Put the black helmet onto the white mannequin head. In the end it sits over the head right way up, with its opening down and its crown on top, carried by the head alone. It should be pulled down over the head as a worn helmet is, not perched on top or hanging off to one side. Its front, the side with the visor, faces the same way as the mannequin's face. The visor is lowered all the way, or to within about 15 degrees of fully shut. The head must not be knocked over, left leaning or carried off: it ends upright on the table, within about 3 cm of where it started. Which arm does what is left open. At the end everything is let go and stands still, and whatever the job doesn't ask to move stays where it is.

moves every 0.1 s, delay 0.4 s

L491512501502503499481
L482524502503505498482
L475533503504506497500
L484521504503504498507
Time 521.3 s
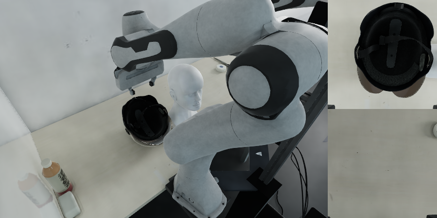C544 R593622505500600502576498565078e668544413 L482626413503600497579499561079e553544323

L485516504503504498500
L484520504504505497500
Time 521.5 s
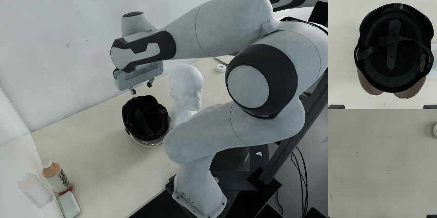C544 R593622505500600502576498565078e668544413 L480628413504600499581498559058e551543325

L476531504504505497500
L484522504503504498500
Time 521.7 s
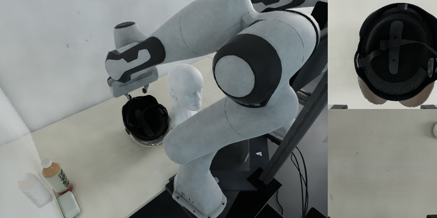C544 R593622505500600502576498565078e668544413 L475635413506600501583495556059e547541329

L486517504503504498500
L483519503504505497500
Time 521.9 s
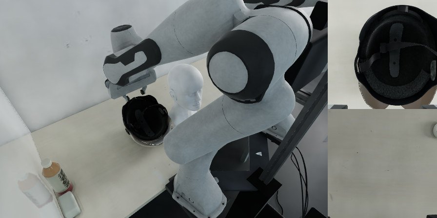C544 R593622505500600502576498565078e668544413 L473638414507600503584492553059e543539332

L477529503504506497500
L484522505503504498500
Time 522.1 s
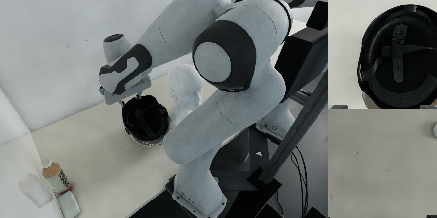C544 R593622505500600502576498565078e668544413 L468645414509599505586489550059e538538336

L489513505503503499500
L489511502503503499500
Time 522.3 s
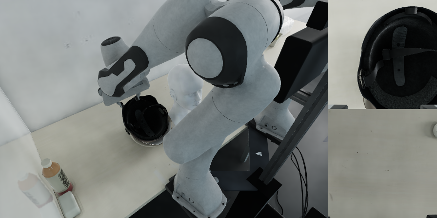C544 R593622505500600502576498565078e668544413 L465647415511599507587487547059e534537340

L488515501502503498500
L491514504501503498500
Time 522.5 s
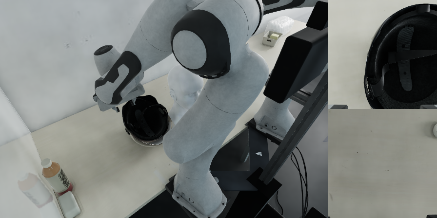C544 R593622505500600502576498565078e668544413 L461654415513599509589484543059e529536345

L493509504
L494507501502501500500
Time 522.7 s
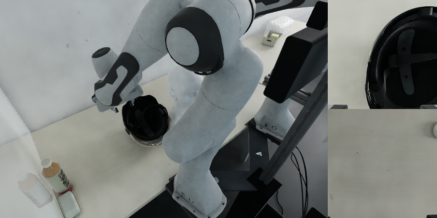C544 R593622505500600502576498565078e668544413 L460655416514599510589483542059e526536347

L495506500
L496506502501501499500
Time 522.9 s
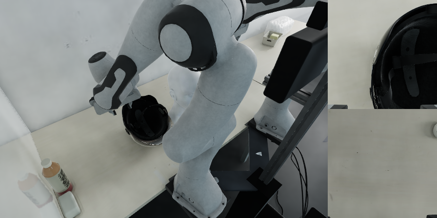C544 R593622505500600502576498565078e668544413 L457659416516598511590481539059e523537351

L495507502501502499500
L494507502
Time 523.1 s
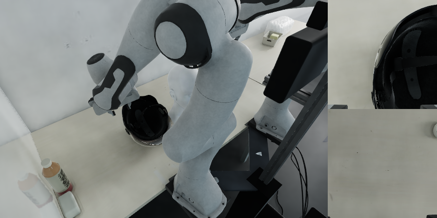C544 R593622505500600502576498565078e668544413 L456660416516598512590481538059e521537353

L496504501
L499501501
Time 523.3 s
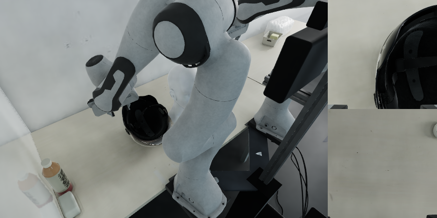C544 R593622505500600502576498565078e668544413 L455661416516598513591480537059e520537354

hold
hold
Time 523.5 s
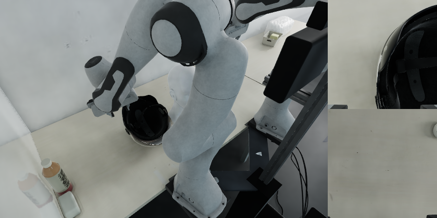C544 R593622505500600502576498565078e668544413 L454663416517598513591479536059e519537356

hold
L503515502502500499489
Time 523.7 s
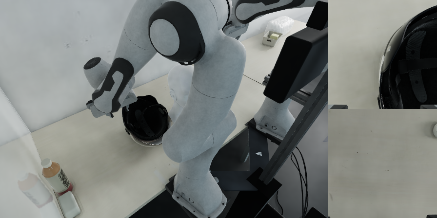C544 R593622505500600502576498565078e668544413 L453663416517598513591479536059e518538357

L505530504503500498489
L506541505503500497500
L503526505501500498507
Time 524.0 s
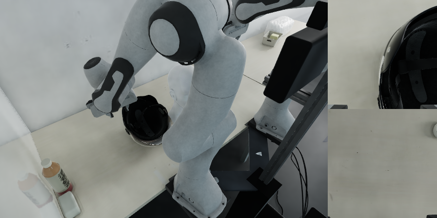C544 R593622505500600502576498565078e668544413 L453663417517598513591479536059e518538358

L502520506
L504525506
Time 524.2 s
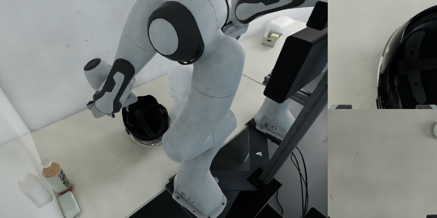C544 R593622505500600502576498565078e668544413 L454666417518597515591477535046e517538360

L505527504
L504523505
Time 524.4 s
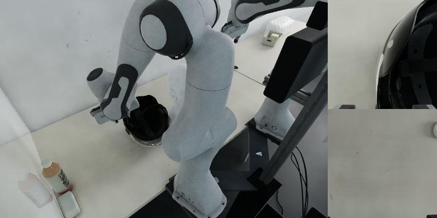C544 R593622505500600502576498565078e668544413 L455673417520597516590476535046e514540366

L502514505
L502514502
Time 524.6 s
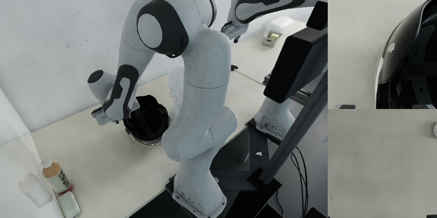C544 R593622505500600502576498565078e668544413 L456678418521596517590474535046e511542370

L501513502
L499504503501500501460
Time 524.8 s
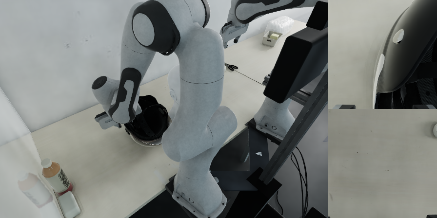C544 R593622505500600502576498565078e668544413 L457684419521597516590475535046e509544375

L499500501501500500460
L500500499500500500469
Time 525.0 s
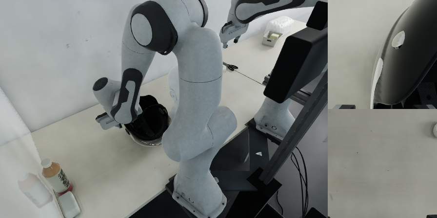C544 R593622505500600502576498565078e668544413 L458687420521596516590475535046e508545378

L501500500500501500481
L501500500500501500481
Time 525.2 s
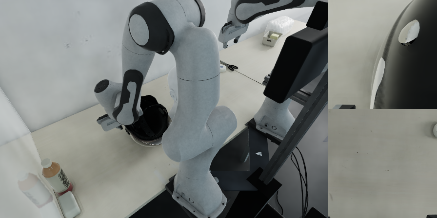C544 R593622505500600502576498565078e668544413 L458689420520597516590475535039e507546380

L501500500500500500481
L490496491500495500490
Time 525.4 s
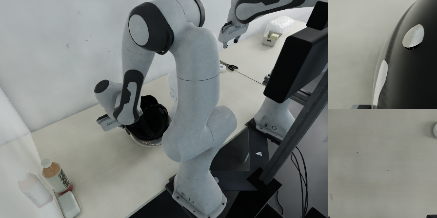C544 R593622505500600502576498565078e668544413 L458689420520597517590475535020e506546380

L479491483500490500490
L471492476500488500490
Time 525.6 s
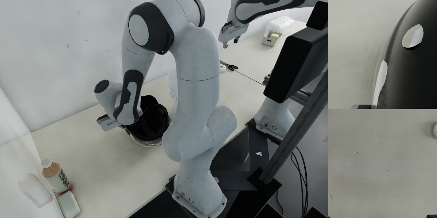C544 R593622505500600502576498565078e668544413 L458689420520597517590475535020e506546380

L473495478501488499490
L475504481500488499490
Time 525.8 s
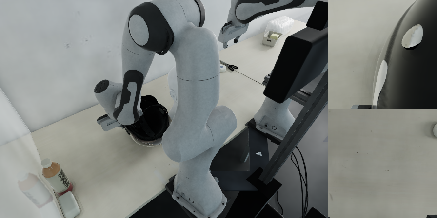C544 R593622505500600502576498565078e668544413 L457689420520597517590475536020e506546379

L474508482500488500490
L484506490500493500529
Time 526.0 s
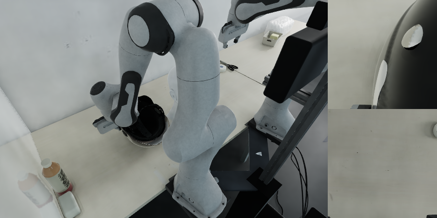C544 R593622505500600502576498565078e668544413 L454688417518597518588476542020e506546378

L495501499501498500529
L501499503501500500528
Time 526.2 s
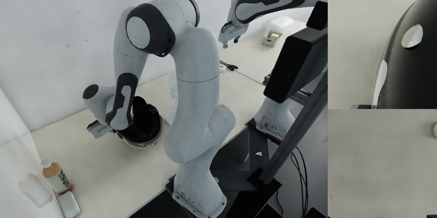C544 R593622505500600502576498565078e668544413 L447687410517597520582475552020e503546376

L500500500500500500507
hold
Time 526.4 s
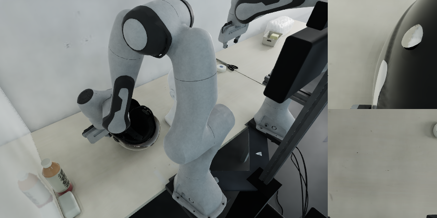C544 R593622505500600502576498565078e668544413 L443689407516597520578475557020e501547377

hold
hold
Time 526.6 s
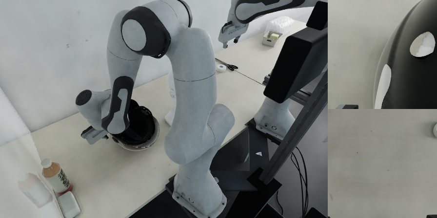C544 R593622505500600502576498565078e668544413 L442689407515596522577475558045e500547377

L497479495
L493459491
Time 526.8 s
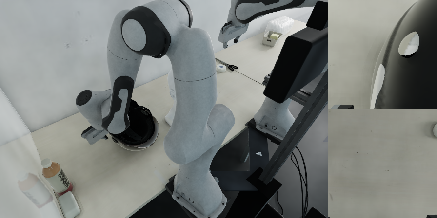C544 R593622505500600502576498565078e668544413 L442689407515596522577475558049e501547377

L493443488
L495447486
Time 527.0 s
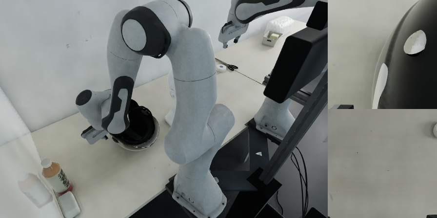C544 R593622505500600502576498565078e668544413 L442689407515596521577475558049e501547377

L495453488
L494452489
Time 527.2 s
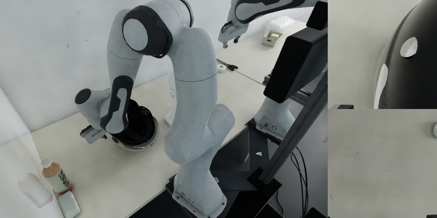C544 R593622505500600502576498565078e668544413 L440684406515597521578475558049e503545374

L496470493
L500491497
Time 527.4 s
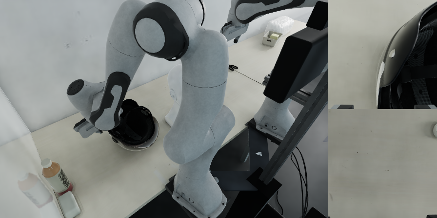C544 R593622505500600502576498565078e668544413 L439672403515596522577475558049e509541364

L502507501
L500503502
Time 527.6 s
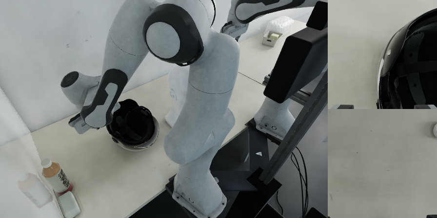C544 R593622505500600502576498565078e668544413 L437662401515596522577475558049e514538356

L499498500
hold
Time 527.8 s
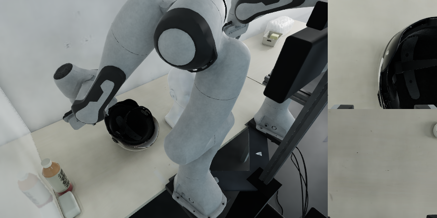C544 R593622505500600502576498565078e668544413 L437656399515596522577475558049e518537352

hold
hold
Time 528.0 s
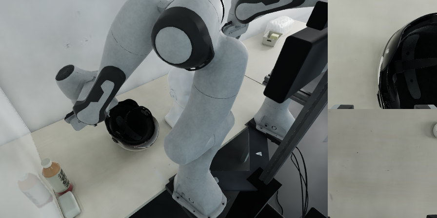C544 R593622505500600502576498565078e668544413 L437658400515597521577475558049e517538353

L501500501e501500500
L503500505499499500500e501500500
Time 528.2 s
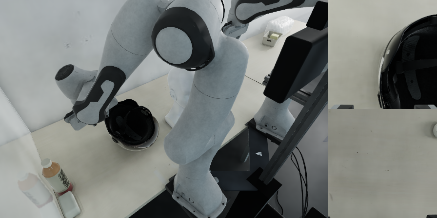C544 R593622505500600502576498565078e668544413 L437657400515597521577475558049e517538353

L506500510497498500500e501500501
L509501516496497500500e501500502
L511501519495496501500e501500502
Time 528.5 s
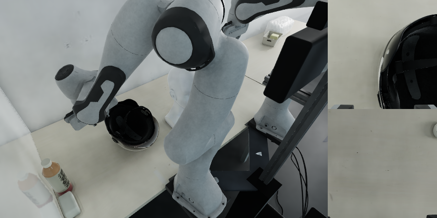C544 R593622505500600502576498565078e668544413 L437657400515597521577475558049e517538353

L514502522494496501500e502500503
L517501524493495502500e502500503
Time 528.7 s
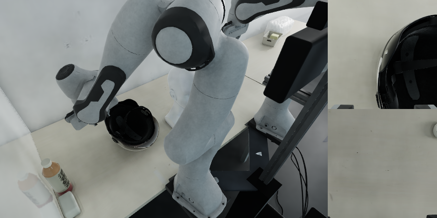C544 R593622505500600502576498565078e668544413 L437658400515596521577475559049e517538353

L519501527493494502500e502500503
L521501528493494503500e502500503
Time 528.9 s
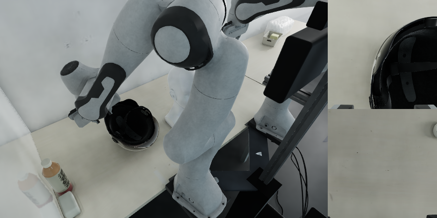C544 R593622505500600502576498565078e668544413 L440658405515597518575477562049e517538353

L522501528494494503500e502500503
L523500528495494504500e502500503
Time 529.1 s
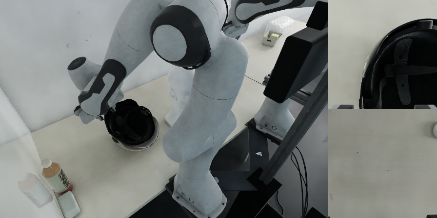C544 R593622505500600502576498565078e668544413 L443658410514598514573480565049e518537354

L525500528495494505500e503500502
L527500527496494505500e503500502
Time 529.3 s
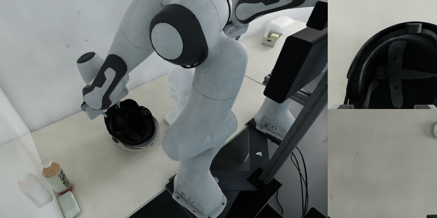C544 R593622505500600502576498565078e668544413 L447658416512599510570484569049e518537355

L527500526497494505500e502500502
L526500523498494505500e502500502
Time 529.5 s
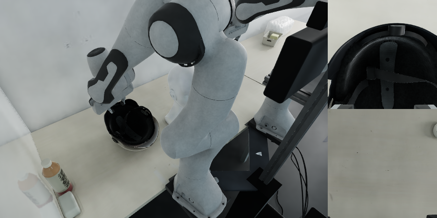C544 R593622505500600502576498565078e668544413 L452658422510599506567489573049e519537356

L524500520498494505500e502500502
L523500518499495505500e502500502
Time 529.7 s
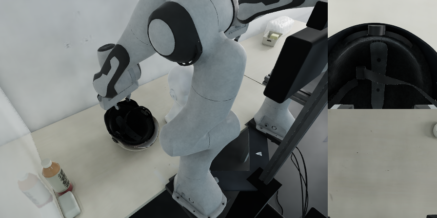C544 R593622505500600502576498565078e668544413 L456658426507600504565492575049e519537356

L520500515500496504500e502500501
L517500512500497503500e501500501
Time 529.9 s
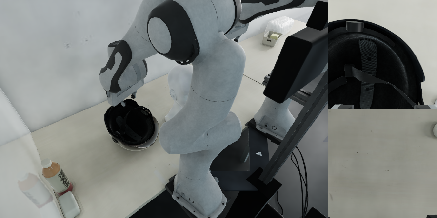C544 R593622505500600502576498565078e668544413 L464658433503600502561497579049e520537357

L512500508500498503500e501500500
L506500505e500500500
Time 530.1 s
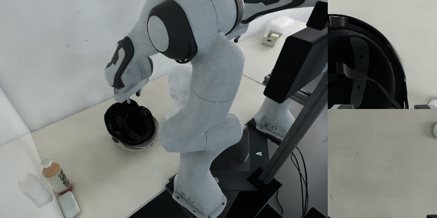C544 R593622505500600502576498565078e668544413 L469658437500600500558500582049e520537358

L502500501e500500499
hold
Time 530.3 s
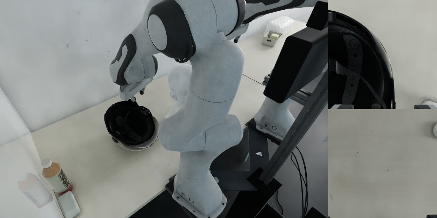C544 R593622505500600502576498565078e668544413 L473658440497600500556501583049e521537358

hold
hold
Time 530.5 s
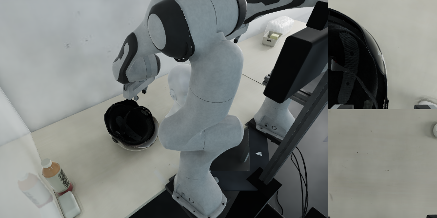C544 R593622505500600502576498565078e668544413 L475658442496600500555502584049e521537358

hold
R504491497495500506500 L500512500499500501500
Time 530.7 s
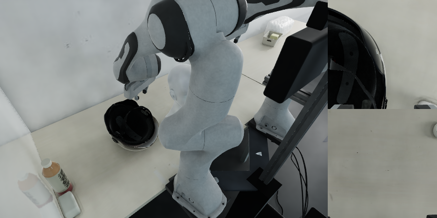C544 R593622505500600502576498565078e668544413 L476658442495600500554503584049e521537358

R508481494490501512500 L501524500497499502500
R512474493487500515500 L501534501496499504500
R510475492487500514500 L501532503496500504500
R507480493487500513500 L498531501
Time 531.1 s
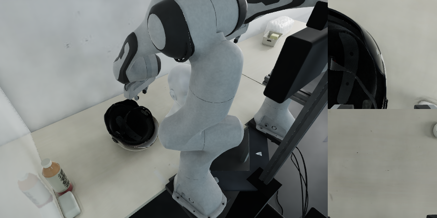C544 R593622505499600501576500565078e668545413 L476659442495600500555503584049e521537359

R508480494488500513500 L495533500
R506485496492500509500 L496526500
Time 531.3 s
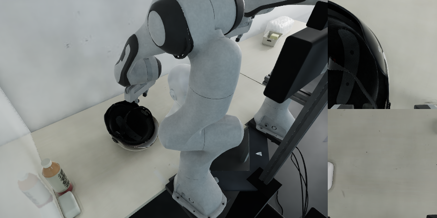C544 R595617504489599494576513563078e672546412 L476665441493600497554506584049e521538364

R506484495492500510500 L498520501
R506481493490500512500 L498516501
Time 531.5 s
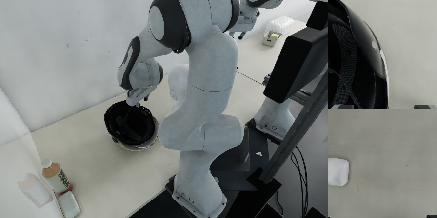C544 R597614502481597487575523562078e675547411 L476670442491599495554509584049e521539370

R511475493487500515500 L497516500
R511475494488500514500 L498513500
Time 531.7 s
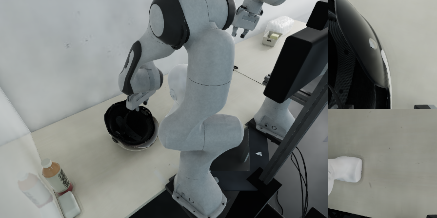C544 R599609501471593477572537559078e677549412 L475678441491599494554510584049e521542377

R508478494489500513500 L500503502501500500460
R506482495490500511500 L499500501501500500460
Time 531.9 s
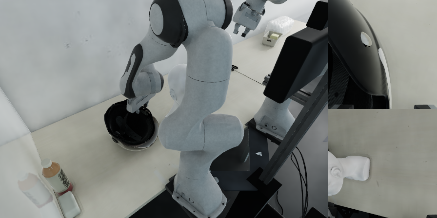C544 R600606500464589472569546556078e679550411 L475681441491599495554509584049e521543382

R506485496492500509500 L499500500500500500468
R503492498496500505500 L500501500500500499482
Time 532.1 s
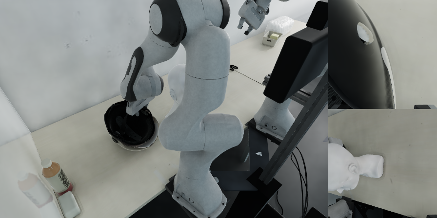C544 R602602499457583466565555552078e681551411 L475684441491599495554510584049e520545384

R502494498497500504500 L501501500500500499482
R502493497496500504500 L500500500500500500482
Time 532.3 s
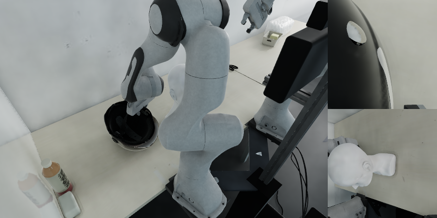C544 R604596497448574458558567546078e683552412 L475685441490599495554509584026e520545385

R503492498496500505500
R503492499497500504500
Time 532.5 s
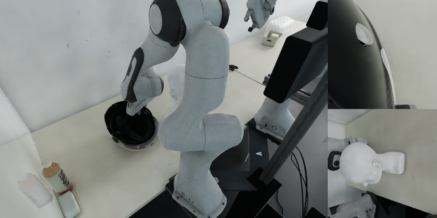C544 R605593497444569455555572542078e685552412 L474685441490599496554509584019e520545385

R502493498496500504500
R503492498496500504500
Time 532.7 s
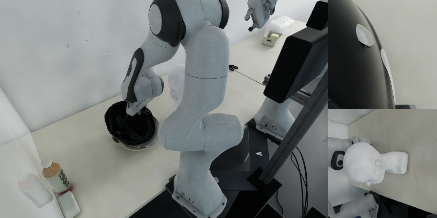C544 R605592496442567453553575541078e685552412 L475685441491599496554509584019e520545385

R502493499497500504500
R501496499
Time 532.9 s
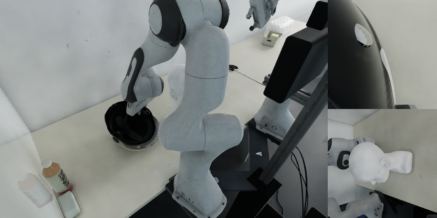C544 R606591496440563452550577539078e686553412 L475685441491599496554509584019e520545385

hold
hold
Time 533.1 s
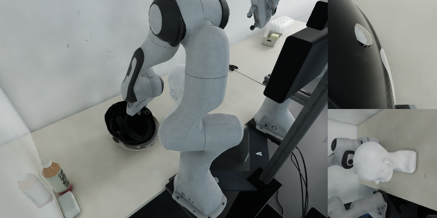C544 R606590496438561451549579537078e686553412 L475685441491599496554509584019e520545385

hold
hold
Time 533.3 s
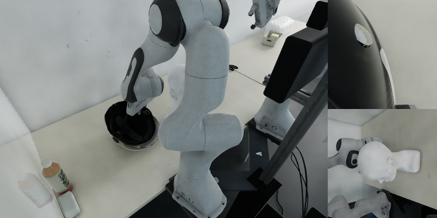C544 R607588495437558449547581535078e687553413 L475685441491599496554509584019e520545385

L510482498504501494490
L521464495508502489490
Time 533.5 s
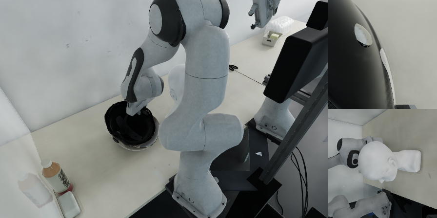C544 R607588495436558449546582535078e687553413 L474685441491599496554509584019e520545385

L524452493513503484490
L518457492513503484490
L513465495513504485490
L513463497512504485490
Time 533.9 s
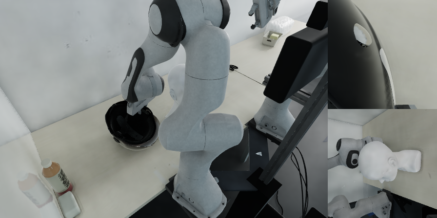C544 R607588495436558449546582535078e687553413 L477681441495600499555504584019e520543380

L511458497513503485490
L510457496513503484490
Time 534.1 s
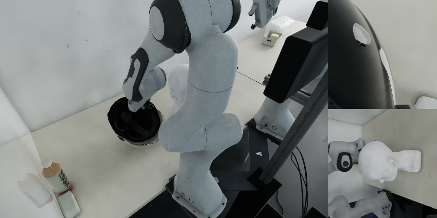C544 R607588495436558449546582535078e687553413 L482671439506599508556490582019e521539367

L508456497513503485490
L507454498513504485490
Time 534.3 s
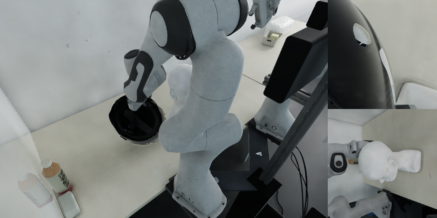C544 R607588495436558449546582535078e687553413 L484666439515598514557480580019e522537360

L503451499513504485490
L502450499513503485490
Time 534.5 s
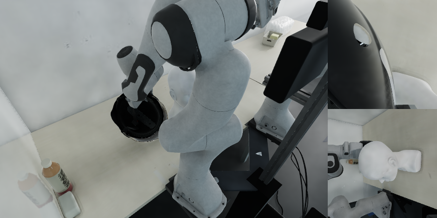C544 R607588495436558449546582535078e687553413 L486658438526594522555467576019e523537349

L500449500513503485490
L500447501513503485490
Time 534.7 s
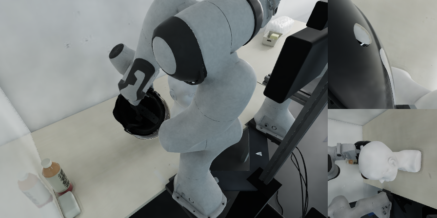C544 R607588495436558449546582535078e687553413 L488649437537588530552454572019e523537340

L498447501512504485490
L497447502512504486490
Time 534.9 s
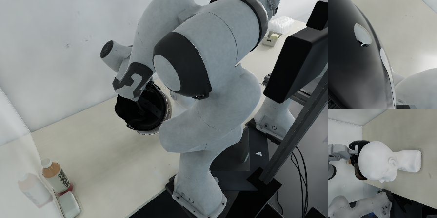C544 R607588495436558449546582535078e687553413 L489639437547580537548442565019e523539332

L497446503513503485490
L496446503513503485490
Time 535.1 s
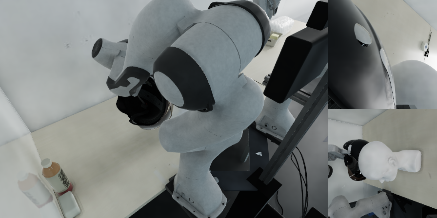C544 R607588495436558449546582535078e687553413 L489626436558568544541429557019e523541325

L496448503513504485490
L495449503513504485490
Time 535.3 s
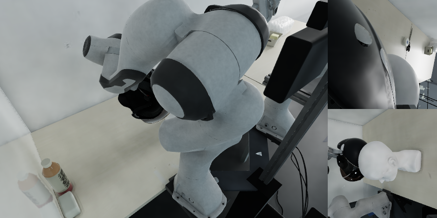C544 R607588495436558449546582535078e687553413 L489618436564560547536422551019e522542323

L495451505513503484490
L495453504513503484490
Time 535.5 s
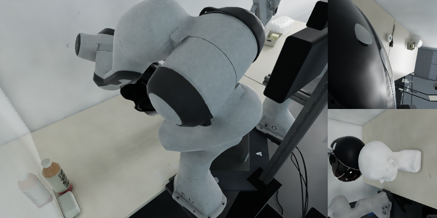C544 R607588495436558449546582535078e687553413 L488604437573546551526413541019e520543320

L495456504513503485490
L496459505512503485490
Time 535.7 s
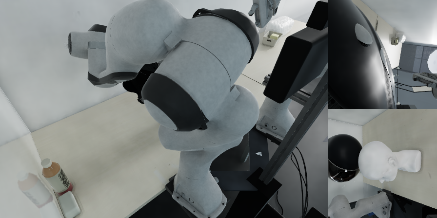C544 R607588495436558449546582535078e687553413 L487594437579533552518407532019e517544319

L497464505512504485490
L498467505513504484490
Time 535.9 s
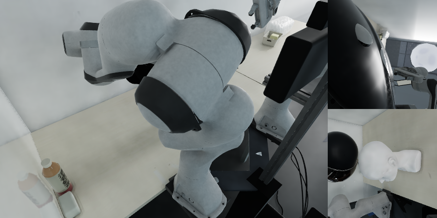C544 R607588495436558449546582535078e687553413 L486585438583519553507403523019e514544319

L498474504513503484490
L500479504513503485490
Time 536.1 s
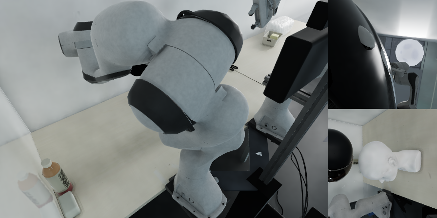C544 R607588495436558449546582535078e687553413 L485576439585505552497401514019e511545320

L503487503513503485490
L504491503513503484490
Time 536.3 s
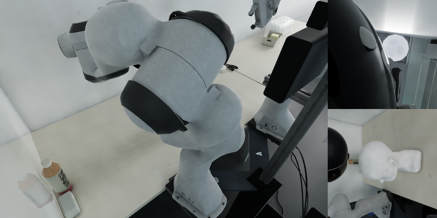C544 R607588495436558449546582535078e687553413 L485571439587495550489401508019e509545320

L506500501513503484490
L507506500513503484490
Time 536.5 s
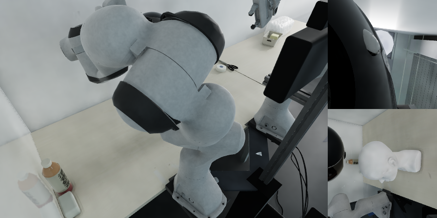C544 R607588495436558449546582535078e687553413 L485565440586480547478402500019e505546321

L509515501513503484490
L510520500513503484490
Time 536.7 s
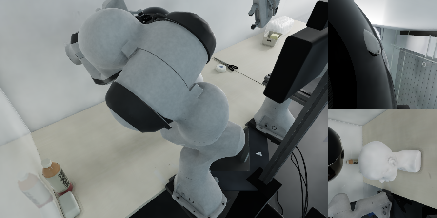C544 R607588495436558449546582535078e687553413 L486563441584464541465407490019e501547323

L510526499512503485490
L508527499511502487490
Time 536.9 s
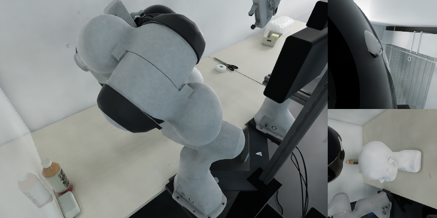C544 R607588495436558449546582535078e687553413 L488564441580452535455412483019e497549324

L505522499509502490490
L503517499507502492490
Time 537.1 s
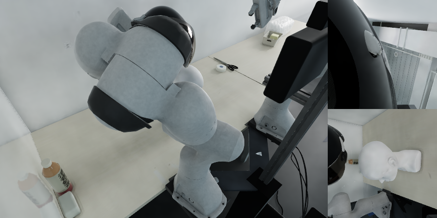C544 R607588495436558449546582535078e687553413 L489566441576443530447418478019e493550326

L501513498505501494490
L502512498504500495490
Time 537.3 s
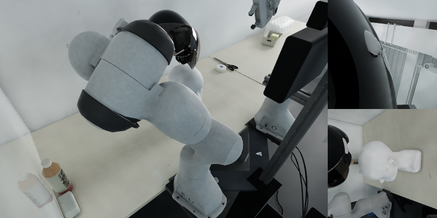C544 R607588495436558449546582535078e687553413 L492574441569431522436428472019e484555330

L502509498504500496490
L501506499504501496490
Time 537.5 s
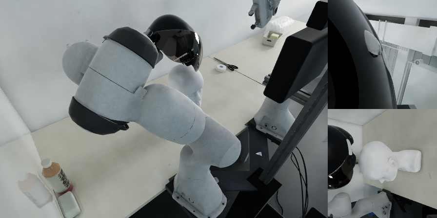C544 R607588495436558449546582535078e687553413 L494579441564425517431434470019e477559332

L500505499503501497490
L500504500503500497490
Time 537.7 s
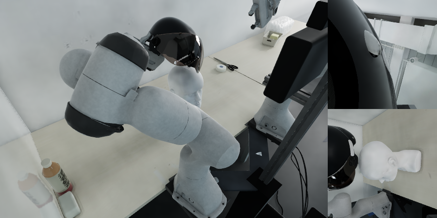C544 R607588495436558449546582535078e687553413 L494582441562423514429437469019e474563333

L501504499503499498490
L501504499503500497490
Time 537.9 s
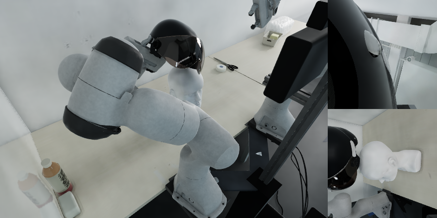C544 R607588495436558449546582535078e687553413 L495584440560421513427440468019e471565334

L500504499503500497490
L499502500
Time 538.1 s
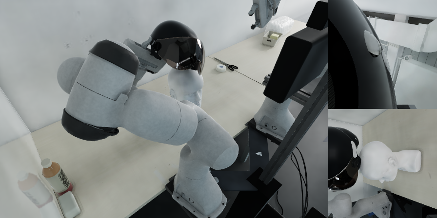C544 R607588495436558449546582535078e687553413 L495586440558420511426442467019e469567335

hold
L499497500
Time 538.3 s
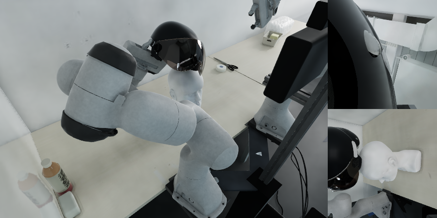C544 R607588495436558449546582535078e687553413 L496587440557419510425443466019e468569335

L499498500
L499498500
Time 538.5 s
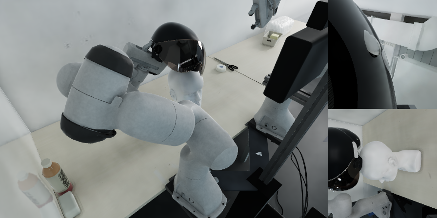C544 R607588495436558449546582535078e687553413 L496588440556417509424445466019e466570336

L500498500
hold
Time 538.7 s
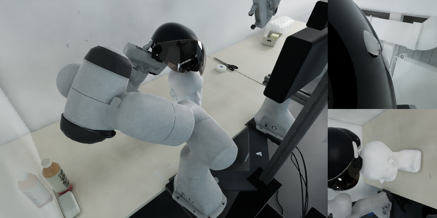C544 R607588495436558449546582535078e687553413 L496589440555417508424445466019e466571336

hold
hold
hold
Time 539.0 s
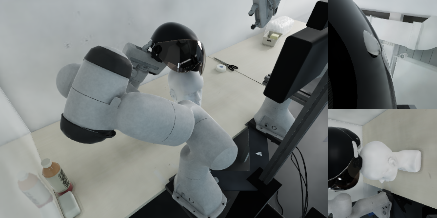C544 R607588495436558449546582535078e687553413 L496588440556417508424445465019e466571336

hold
hold
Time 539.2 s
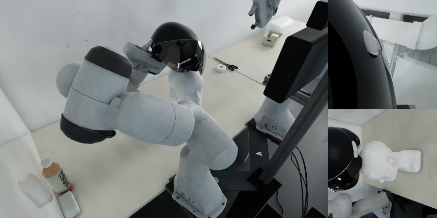C544 R607588495436558449546582535078e687553413 L496588440556417508424445465019e466571336

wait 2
L499513500501500499506
L498526499502500497500
L498536500502501496500
L499538501
L499535502
L498534501
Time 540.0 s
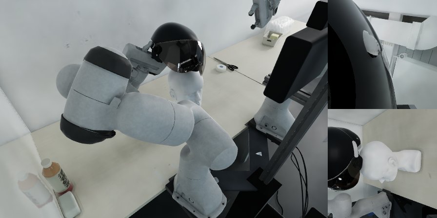C544 R607588495436558449546582535078e687553413 L495590440554416508423447464019e465573337

L499534501
L501533502
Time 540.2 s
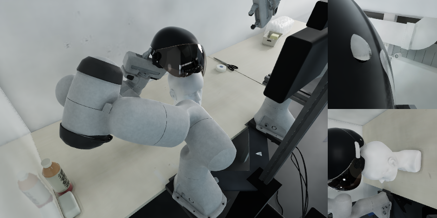C544 R607588495436558449546582535078e687553413 L495597440551414506421451464019e460579338

L505525504497500506500
L509519507494500512500
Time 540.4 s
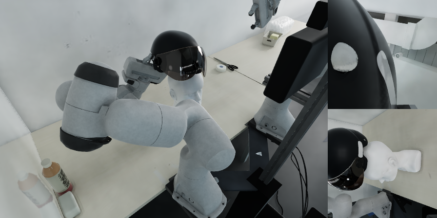C544 R607588495436558449546582535078e687553413 L495603440551414506421450464020e458584340

L512513508492500515500
L512511507491501515500
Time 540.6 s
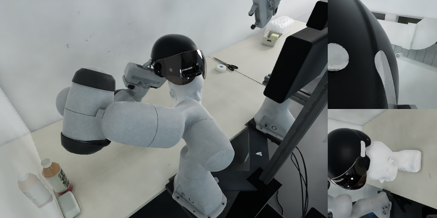C544 R607588495436558449546582535078e687553413 L495610440551414506421450464020e456588341

L512515506492501514500
L512519506492500513500
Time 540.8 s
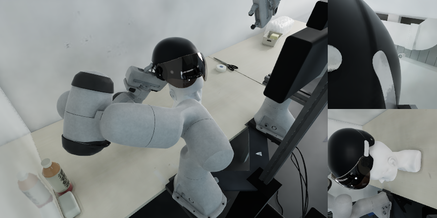C544 R607588495436558449546582535078e687553413 L496614442555417509423446465020e455590343

L510521503495500508500
L507521501497500504500
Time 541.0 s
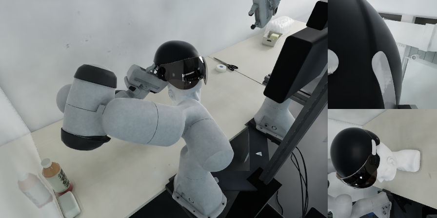C544 R607588495436558449546582535078e687553413 L499616443564424514430436469020e457585343

L505518500
L503515500
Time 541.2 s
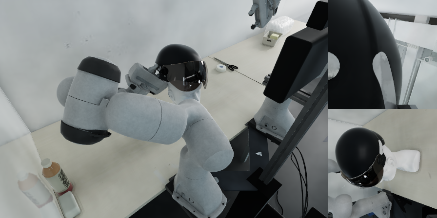C544 R607588495436558449546582535078e687553413 L501619445570431517436428473020e459581344

L503513500
L504514499
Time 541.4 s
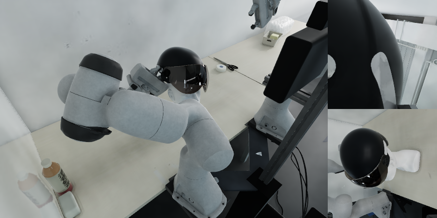C544 R607588495436558449546582535078e687553413 L503622446573435520440424475020e459580345

L503513499
L503511499499500501500
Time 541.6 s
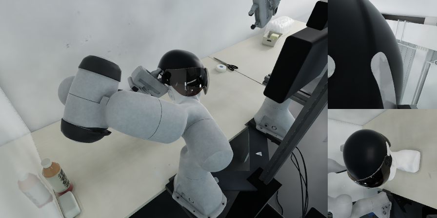C544 R607588495436558449546582535078e687553413 L504625446573435520439424476020e458582345

L502510499
L502510500
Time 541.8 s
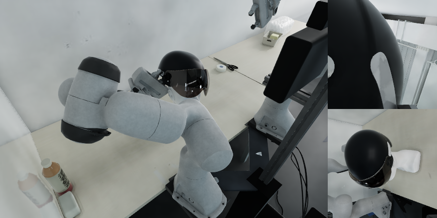C544 R607588495436558449546582535078e687553413 L504627446573435520440424476020e458583346

L501507500
L500504500
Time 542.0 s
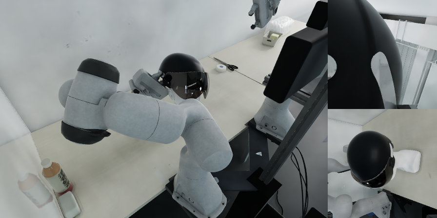C544 R607588495436558449546582535078e687553413 L505628445574435520440424476020e457584346

L500504500
L500504500
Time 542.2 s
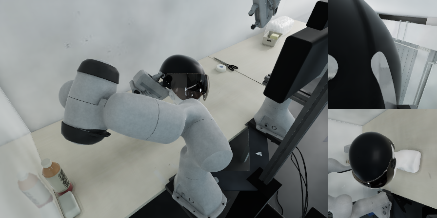C544 R607588495436558449546582535078e687553413 L505629445574436521440423476020e457584346

L500504500
L500504500
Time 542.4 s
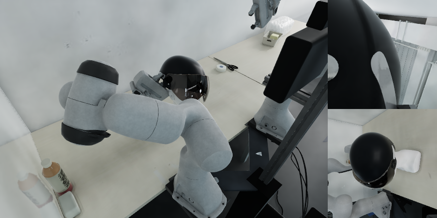C544 R607588495436558449546582535078e687553413 L505630445574436521440424476019e457585346

L499502501
hold
hold
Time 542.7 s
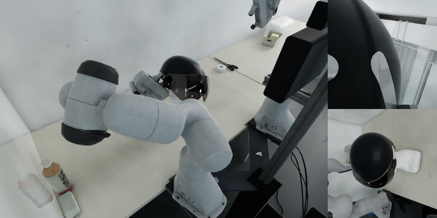C544 R607588495436558449546582535078e687553413 L505630445574436521440424476019e457585346

hold
hold
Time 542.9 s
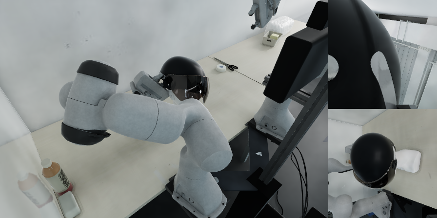C544 R607588495436558449546582535078e687553413 L506631445574436521440423476019e457585346

hold
R486502495503497497495 L499506498500500498500
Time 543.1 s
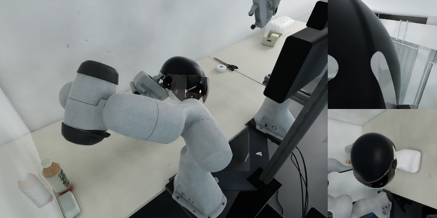C544 R607588495436558449546582535078e687553413 L505631445574436521440423476019e456585346

R472504490507494494495 L498511497501501497500
R462505488509492493493 L497515495502502496500
R477503494505496496493 L498510497502502498500
R482502493504496497493 L498510499501501499500
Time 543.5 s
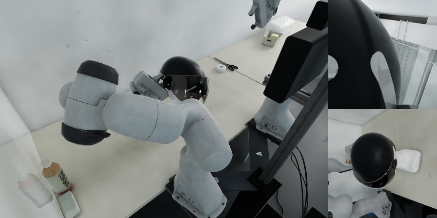C544 R607588495436558449546582535078e687553413 L505631445574436521440423476019e456585347

R478500487506495496493 L497511499500501499500
R467501481509493493493 L496515498501502498500
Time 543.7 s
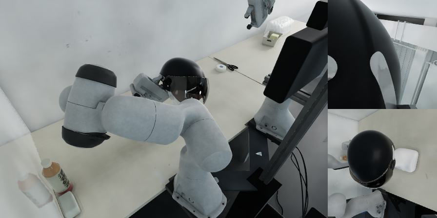C544 R600589492443564449548576543070e687553414 L505633444572433520438426476019e455589347

R478502489506496495493 L497511498
R482501490505496496493 L498510499500502498500
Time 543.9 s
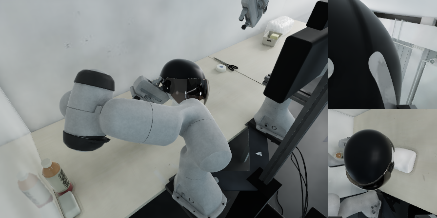C544 R595590491446568450549574547060e686551415 L505635444571432518436427476019e454593347

R480500485506494495493 L498511499
R470500477508493493493 L497515499501501498500
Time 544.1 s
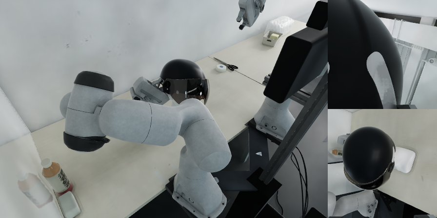C544 R592590489449571451548571552057e685551416 L504637444571431517435428476019e453594348

R479501486505496495493 L497513499
R484500488505496496493 L497513500500501499500
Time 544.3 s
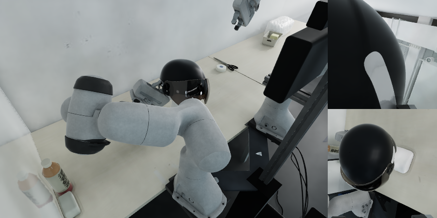C544 R585590485455576453549565558046e684550416 L504639444569429516433429476019e452598348

R481499482506494495493 L498513500500502499500
R472499473508493493493 L498518500500502498500
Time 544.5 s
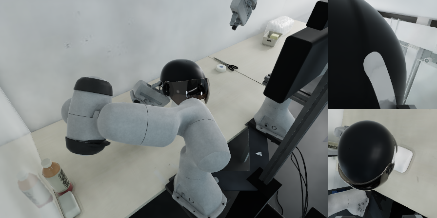C544 R580590481460580455549560564039e683550417 L504641444568428515432431477019e452600349

R480501484505496496493 L498517500
R485502487505496496495 L498514499
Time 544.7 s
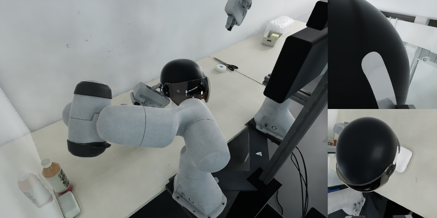C544 R576590478464583457549556567027e682549418 L503643444567427514431432476017e451604350

R500500500500500500493 L500500500500500500500
R500500500500500500495
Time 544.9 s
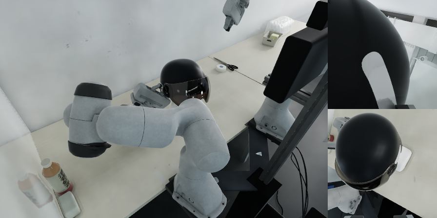C544 R572590473470587460547550573018e681548418 L503644444565425512428434477018e451606351

R504501506499500501495
R500502499500499499495
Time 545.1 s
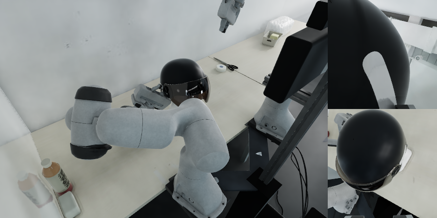C544 R568590470473589463546546576014e679547419 L503644445563423511427436477017e450609351

R499501498
hold
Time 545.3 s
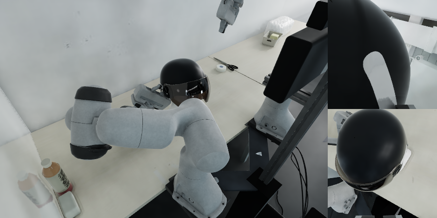C544 R567590469474589464547545576006e679547419 L503645445563423511426437476017e450609351

hold
R500501500500500500507
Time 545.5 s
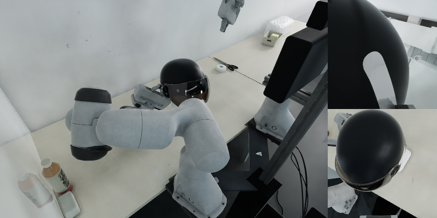C544 R568590470473589463546545576000e679547419 L503644445562423511426437476017e450610351

hold
hold
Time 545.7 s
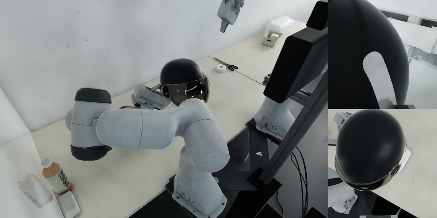C544 R568590469474589463546545576000e679547419 L503644445563423511426437476017e450609351

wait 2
R488503491502499498500 L500501500499500501514
R477506481504499496500 L499502499499500502509
R473507478505500495500 L498501499500500501505
R475505480506500495500 L494501498499500503500
R476504482507500495500 L492505497498500506505
R475504481507500495500 L490504496498500506507
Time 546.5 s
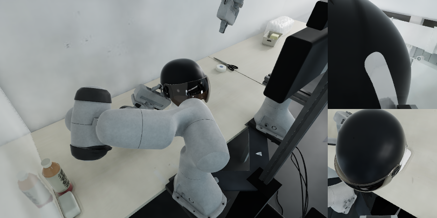C544 R567590469474590464546544577000e679547419 L503645445564424511427436477020e450609351

R475506480507500494500 L488502495498501505513
R477506481508499492500 L486504495498501506510
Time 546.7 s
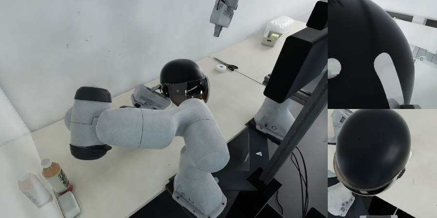C544 R560592462479592468548538579000e675545420 L503646445566426512429433477024e450608351

R477506481508499493500 L485503495498500506507
R480509479509500493500 L479496493497500508500
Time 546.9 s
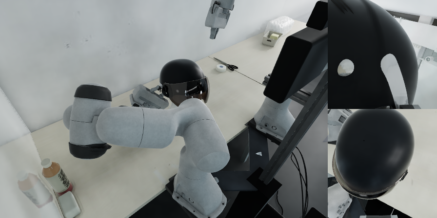C544 R556593460482594472548534581000e673544420 L502648444569429514432430478025e450606350

R484513479510500492500 L476492491497500510500
R487511480509499493500 L477490492497500509500
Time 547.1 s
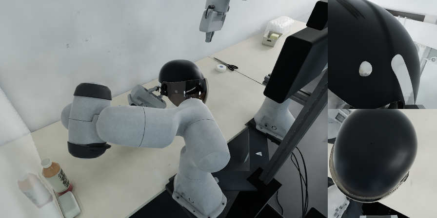C544 R551595455486596476549528582000e669542421 L500648443572433515435426480031e451604349

R488513480508499493500 L488493495499501503500
R493516483508500493500 L501498499
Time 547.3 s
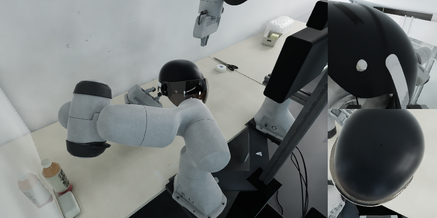C544 R545597450493598483550518585000e663540422 L496650442577439516441421482036e452601348

R494519478508500493500 L503499501
R496510487505500497500 L498497501
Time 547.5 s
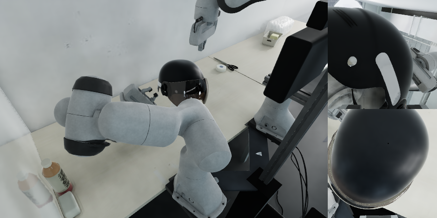C544 R543599446497599489550511586000e661540422 L493650441581445517447417483036e452597346

R498506493503500498500 L497496499
R499507493503500498500 L498496499
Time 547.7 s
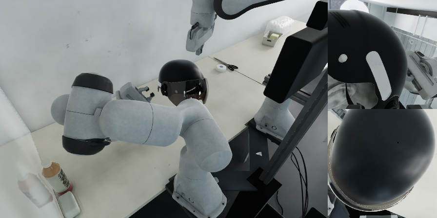C544 R540602443502600494550505587000e657539423 L489648440584449518451414485036e454593345

R499510489504500497500 L499498500
R499508491503500498500
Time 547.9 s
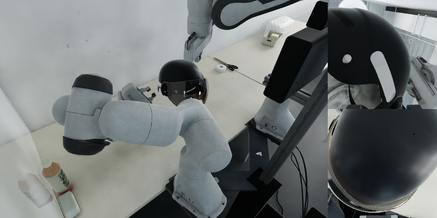C544 R539606437508600499549497587000e654538424 L491649440584448517450415485036e453595345

R500505494502500499500
R500504495502500499500
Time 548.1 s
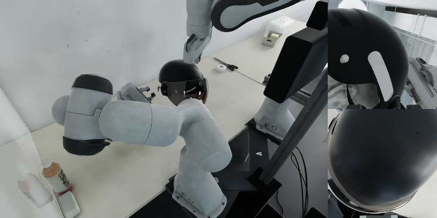C544 R539608436509600502549494587000e653538424 L490648440583448517450415484036e453595345

R499504495503500499500
R499505495
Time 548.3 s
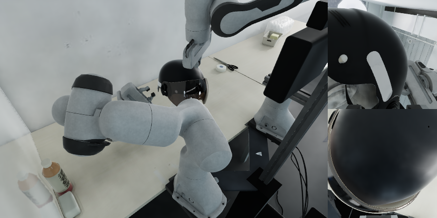C544 R539610433511599504549491587000e651538424 L490648440583447517449415484036e453595345

R499505495502500499500
R500503496
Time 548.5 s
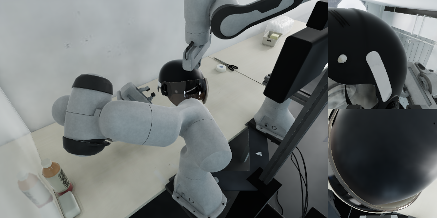C544 R539611432512599504549490587000e651538424 L490648440583447517449415484036e453595345

R500501498
hold
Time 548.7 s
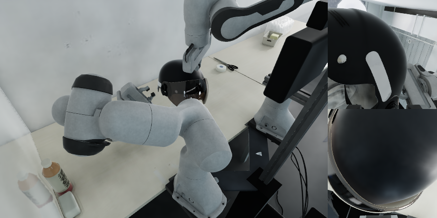C544 R539612431513599506548488587000e650538424 L490648440583447517449415484036e453595345

hold
hold
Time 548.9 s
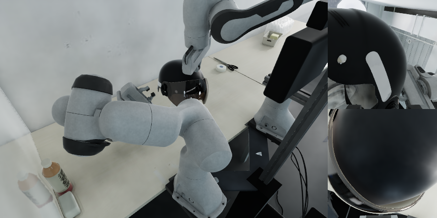C544 R539613430514599507548487587000e649538424 L490648440583447517449415484036e453595345

hold
hold
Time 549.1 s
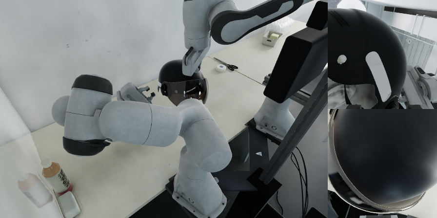C544 R539614430514599507548487587000e649538424 L490648440583447517449415484036e453595345

hold
R503513499
R505526499
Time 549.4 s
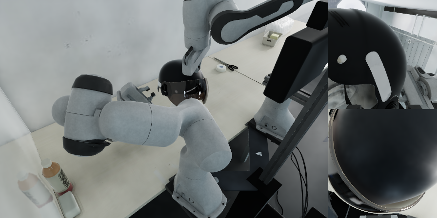C544 R539614430514599508548486587000e649538424 L490648440583447517449415484036e453595345

R505532491
R502526484
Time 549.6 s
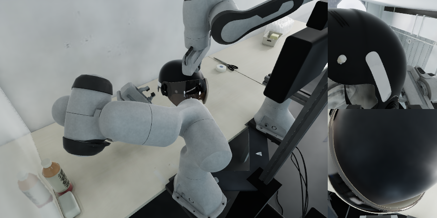C544 R539614430514599508548486587000e649538424 L490648440583447517449415484036e453595345

R502519480
R503519483
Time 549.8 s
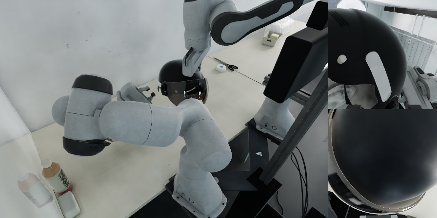C544 R539617430514599508548486587000e649538424 L490648440583447517449415484036e453595345

R502517489
R500513492
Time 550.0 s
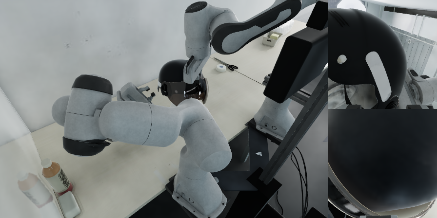C544 R540622429514599508548486587000e649538424 L490648440583447517449415484036e453595345

R500505496
R500502498
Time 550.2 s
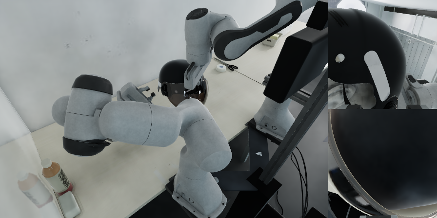C544 R541627424514599508548486587000e648538424 L490648440583447517449415484036e453595345

R506487494
R512474489
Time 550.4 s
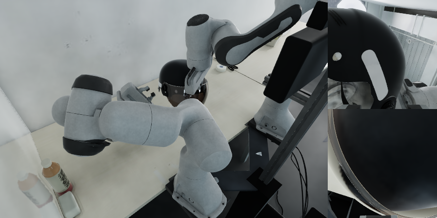C544 R541630422514599508548486587000e647538425 L490648440583447517449415484036e453595345

R518461484500500500540
R520459483500500499540
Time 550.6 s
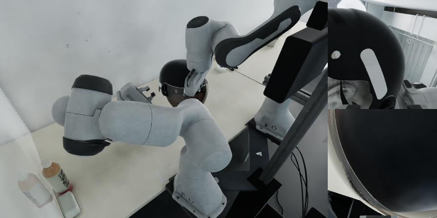C544 R541631421514599508548486587000e647538425 L490648440583447517449415484036e453595345

R512478491499500499540
R503494498499500499540
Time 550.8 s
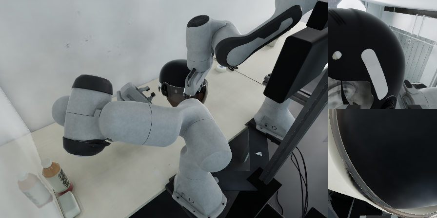C544 R542628420514599508548486586000e649538424 L490648440583447517449415484036e453595345

R498505503499500500530
R498502501500500500514
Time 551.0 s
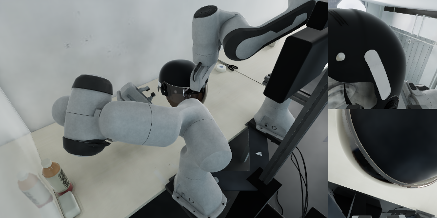C544 R546620416514599509548486586023e655539421 L490648440583447517449415484036e453595345

hold
hold
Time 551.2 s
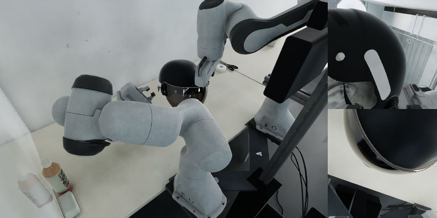C544 R549615414514599509548486586048e659540420 L490648440583447517449415484036e453595345

hold
hold
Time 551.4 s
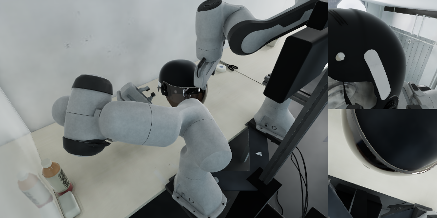C544 R548616415515599508548486586078e658540421 L490648440583447517449415484036e453595345

hold
hold
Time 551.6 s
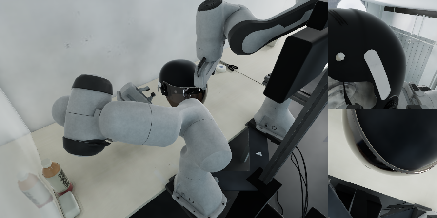C544 R548616415514599508548486586078e658540420 L490648440583447517449415484036e453595345

hold
hold
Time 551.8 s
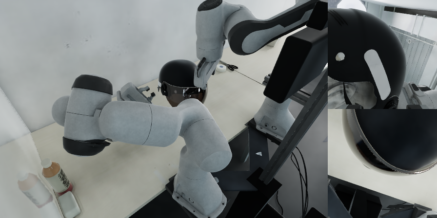C544 R548616415514599508548486586078e658540420 L490648440583447517449415484036e453595345

hold
hold
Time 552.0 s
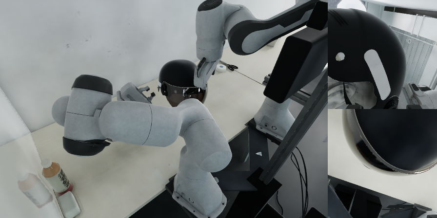C544 R548616415514599508548486586078e658540420 L490648440583447517449415484036e453595345

hold
hold
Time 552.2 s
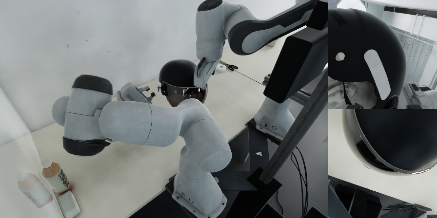C544 R548616415514599508548486586078e658540420 L490648440583447517449415484036e453595345

hold
hold
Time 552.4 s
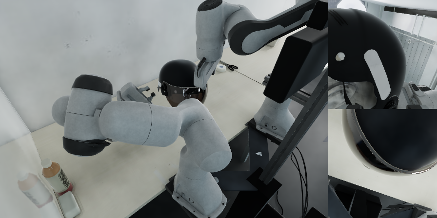C544 R548616415514599508548486586078e658540420 L490648440583447517449415484036e453595345

hold
hold
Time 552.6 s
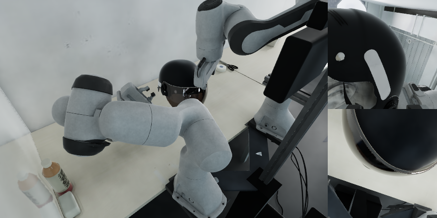C544 R548616415514599508548486586078e658540420 L490648440583447517449415484036e453595345

hold
hold
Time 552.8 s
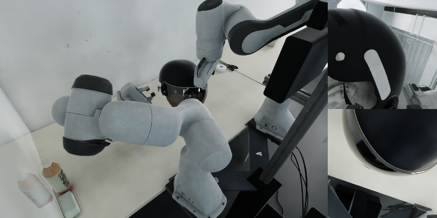C544 R548616415514599508548486586078e658540420 L490648440583447517449415484036e453595345

done
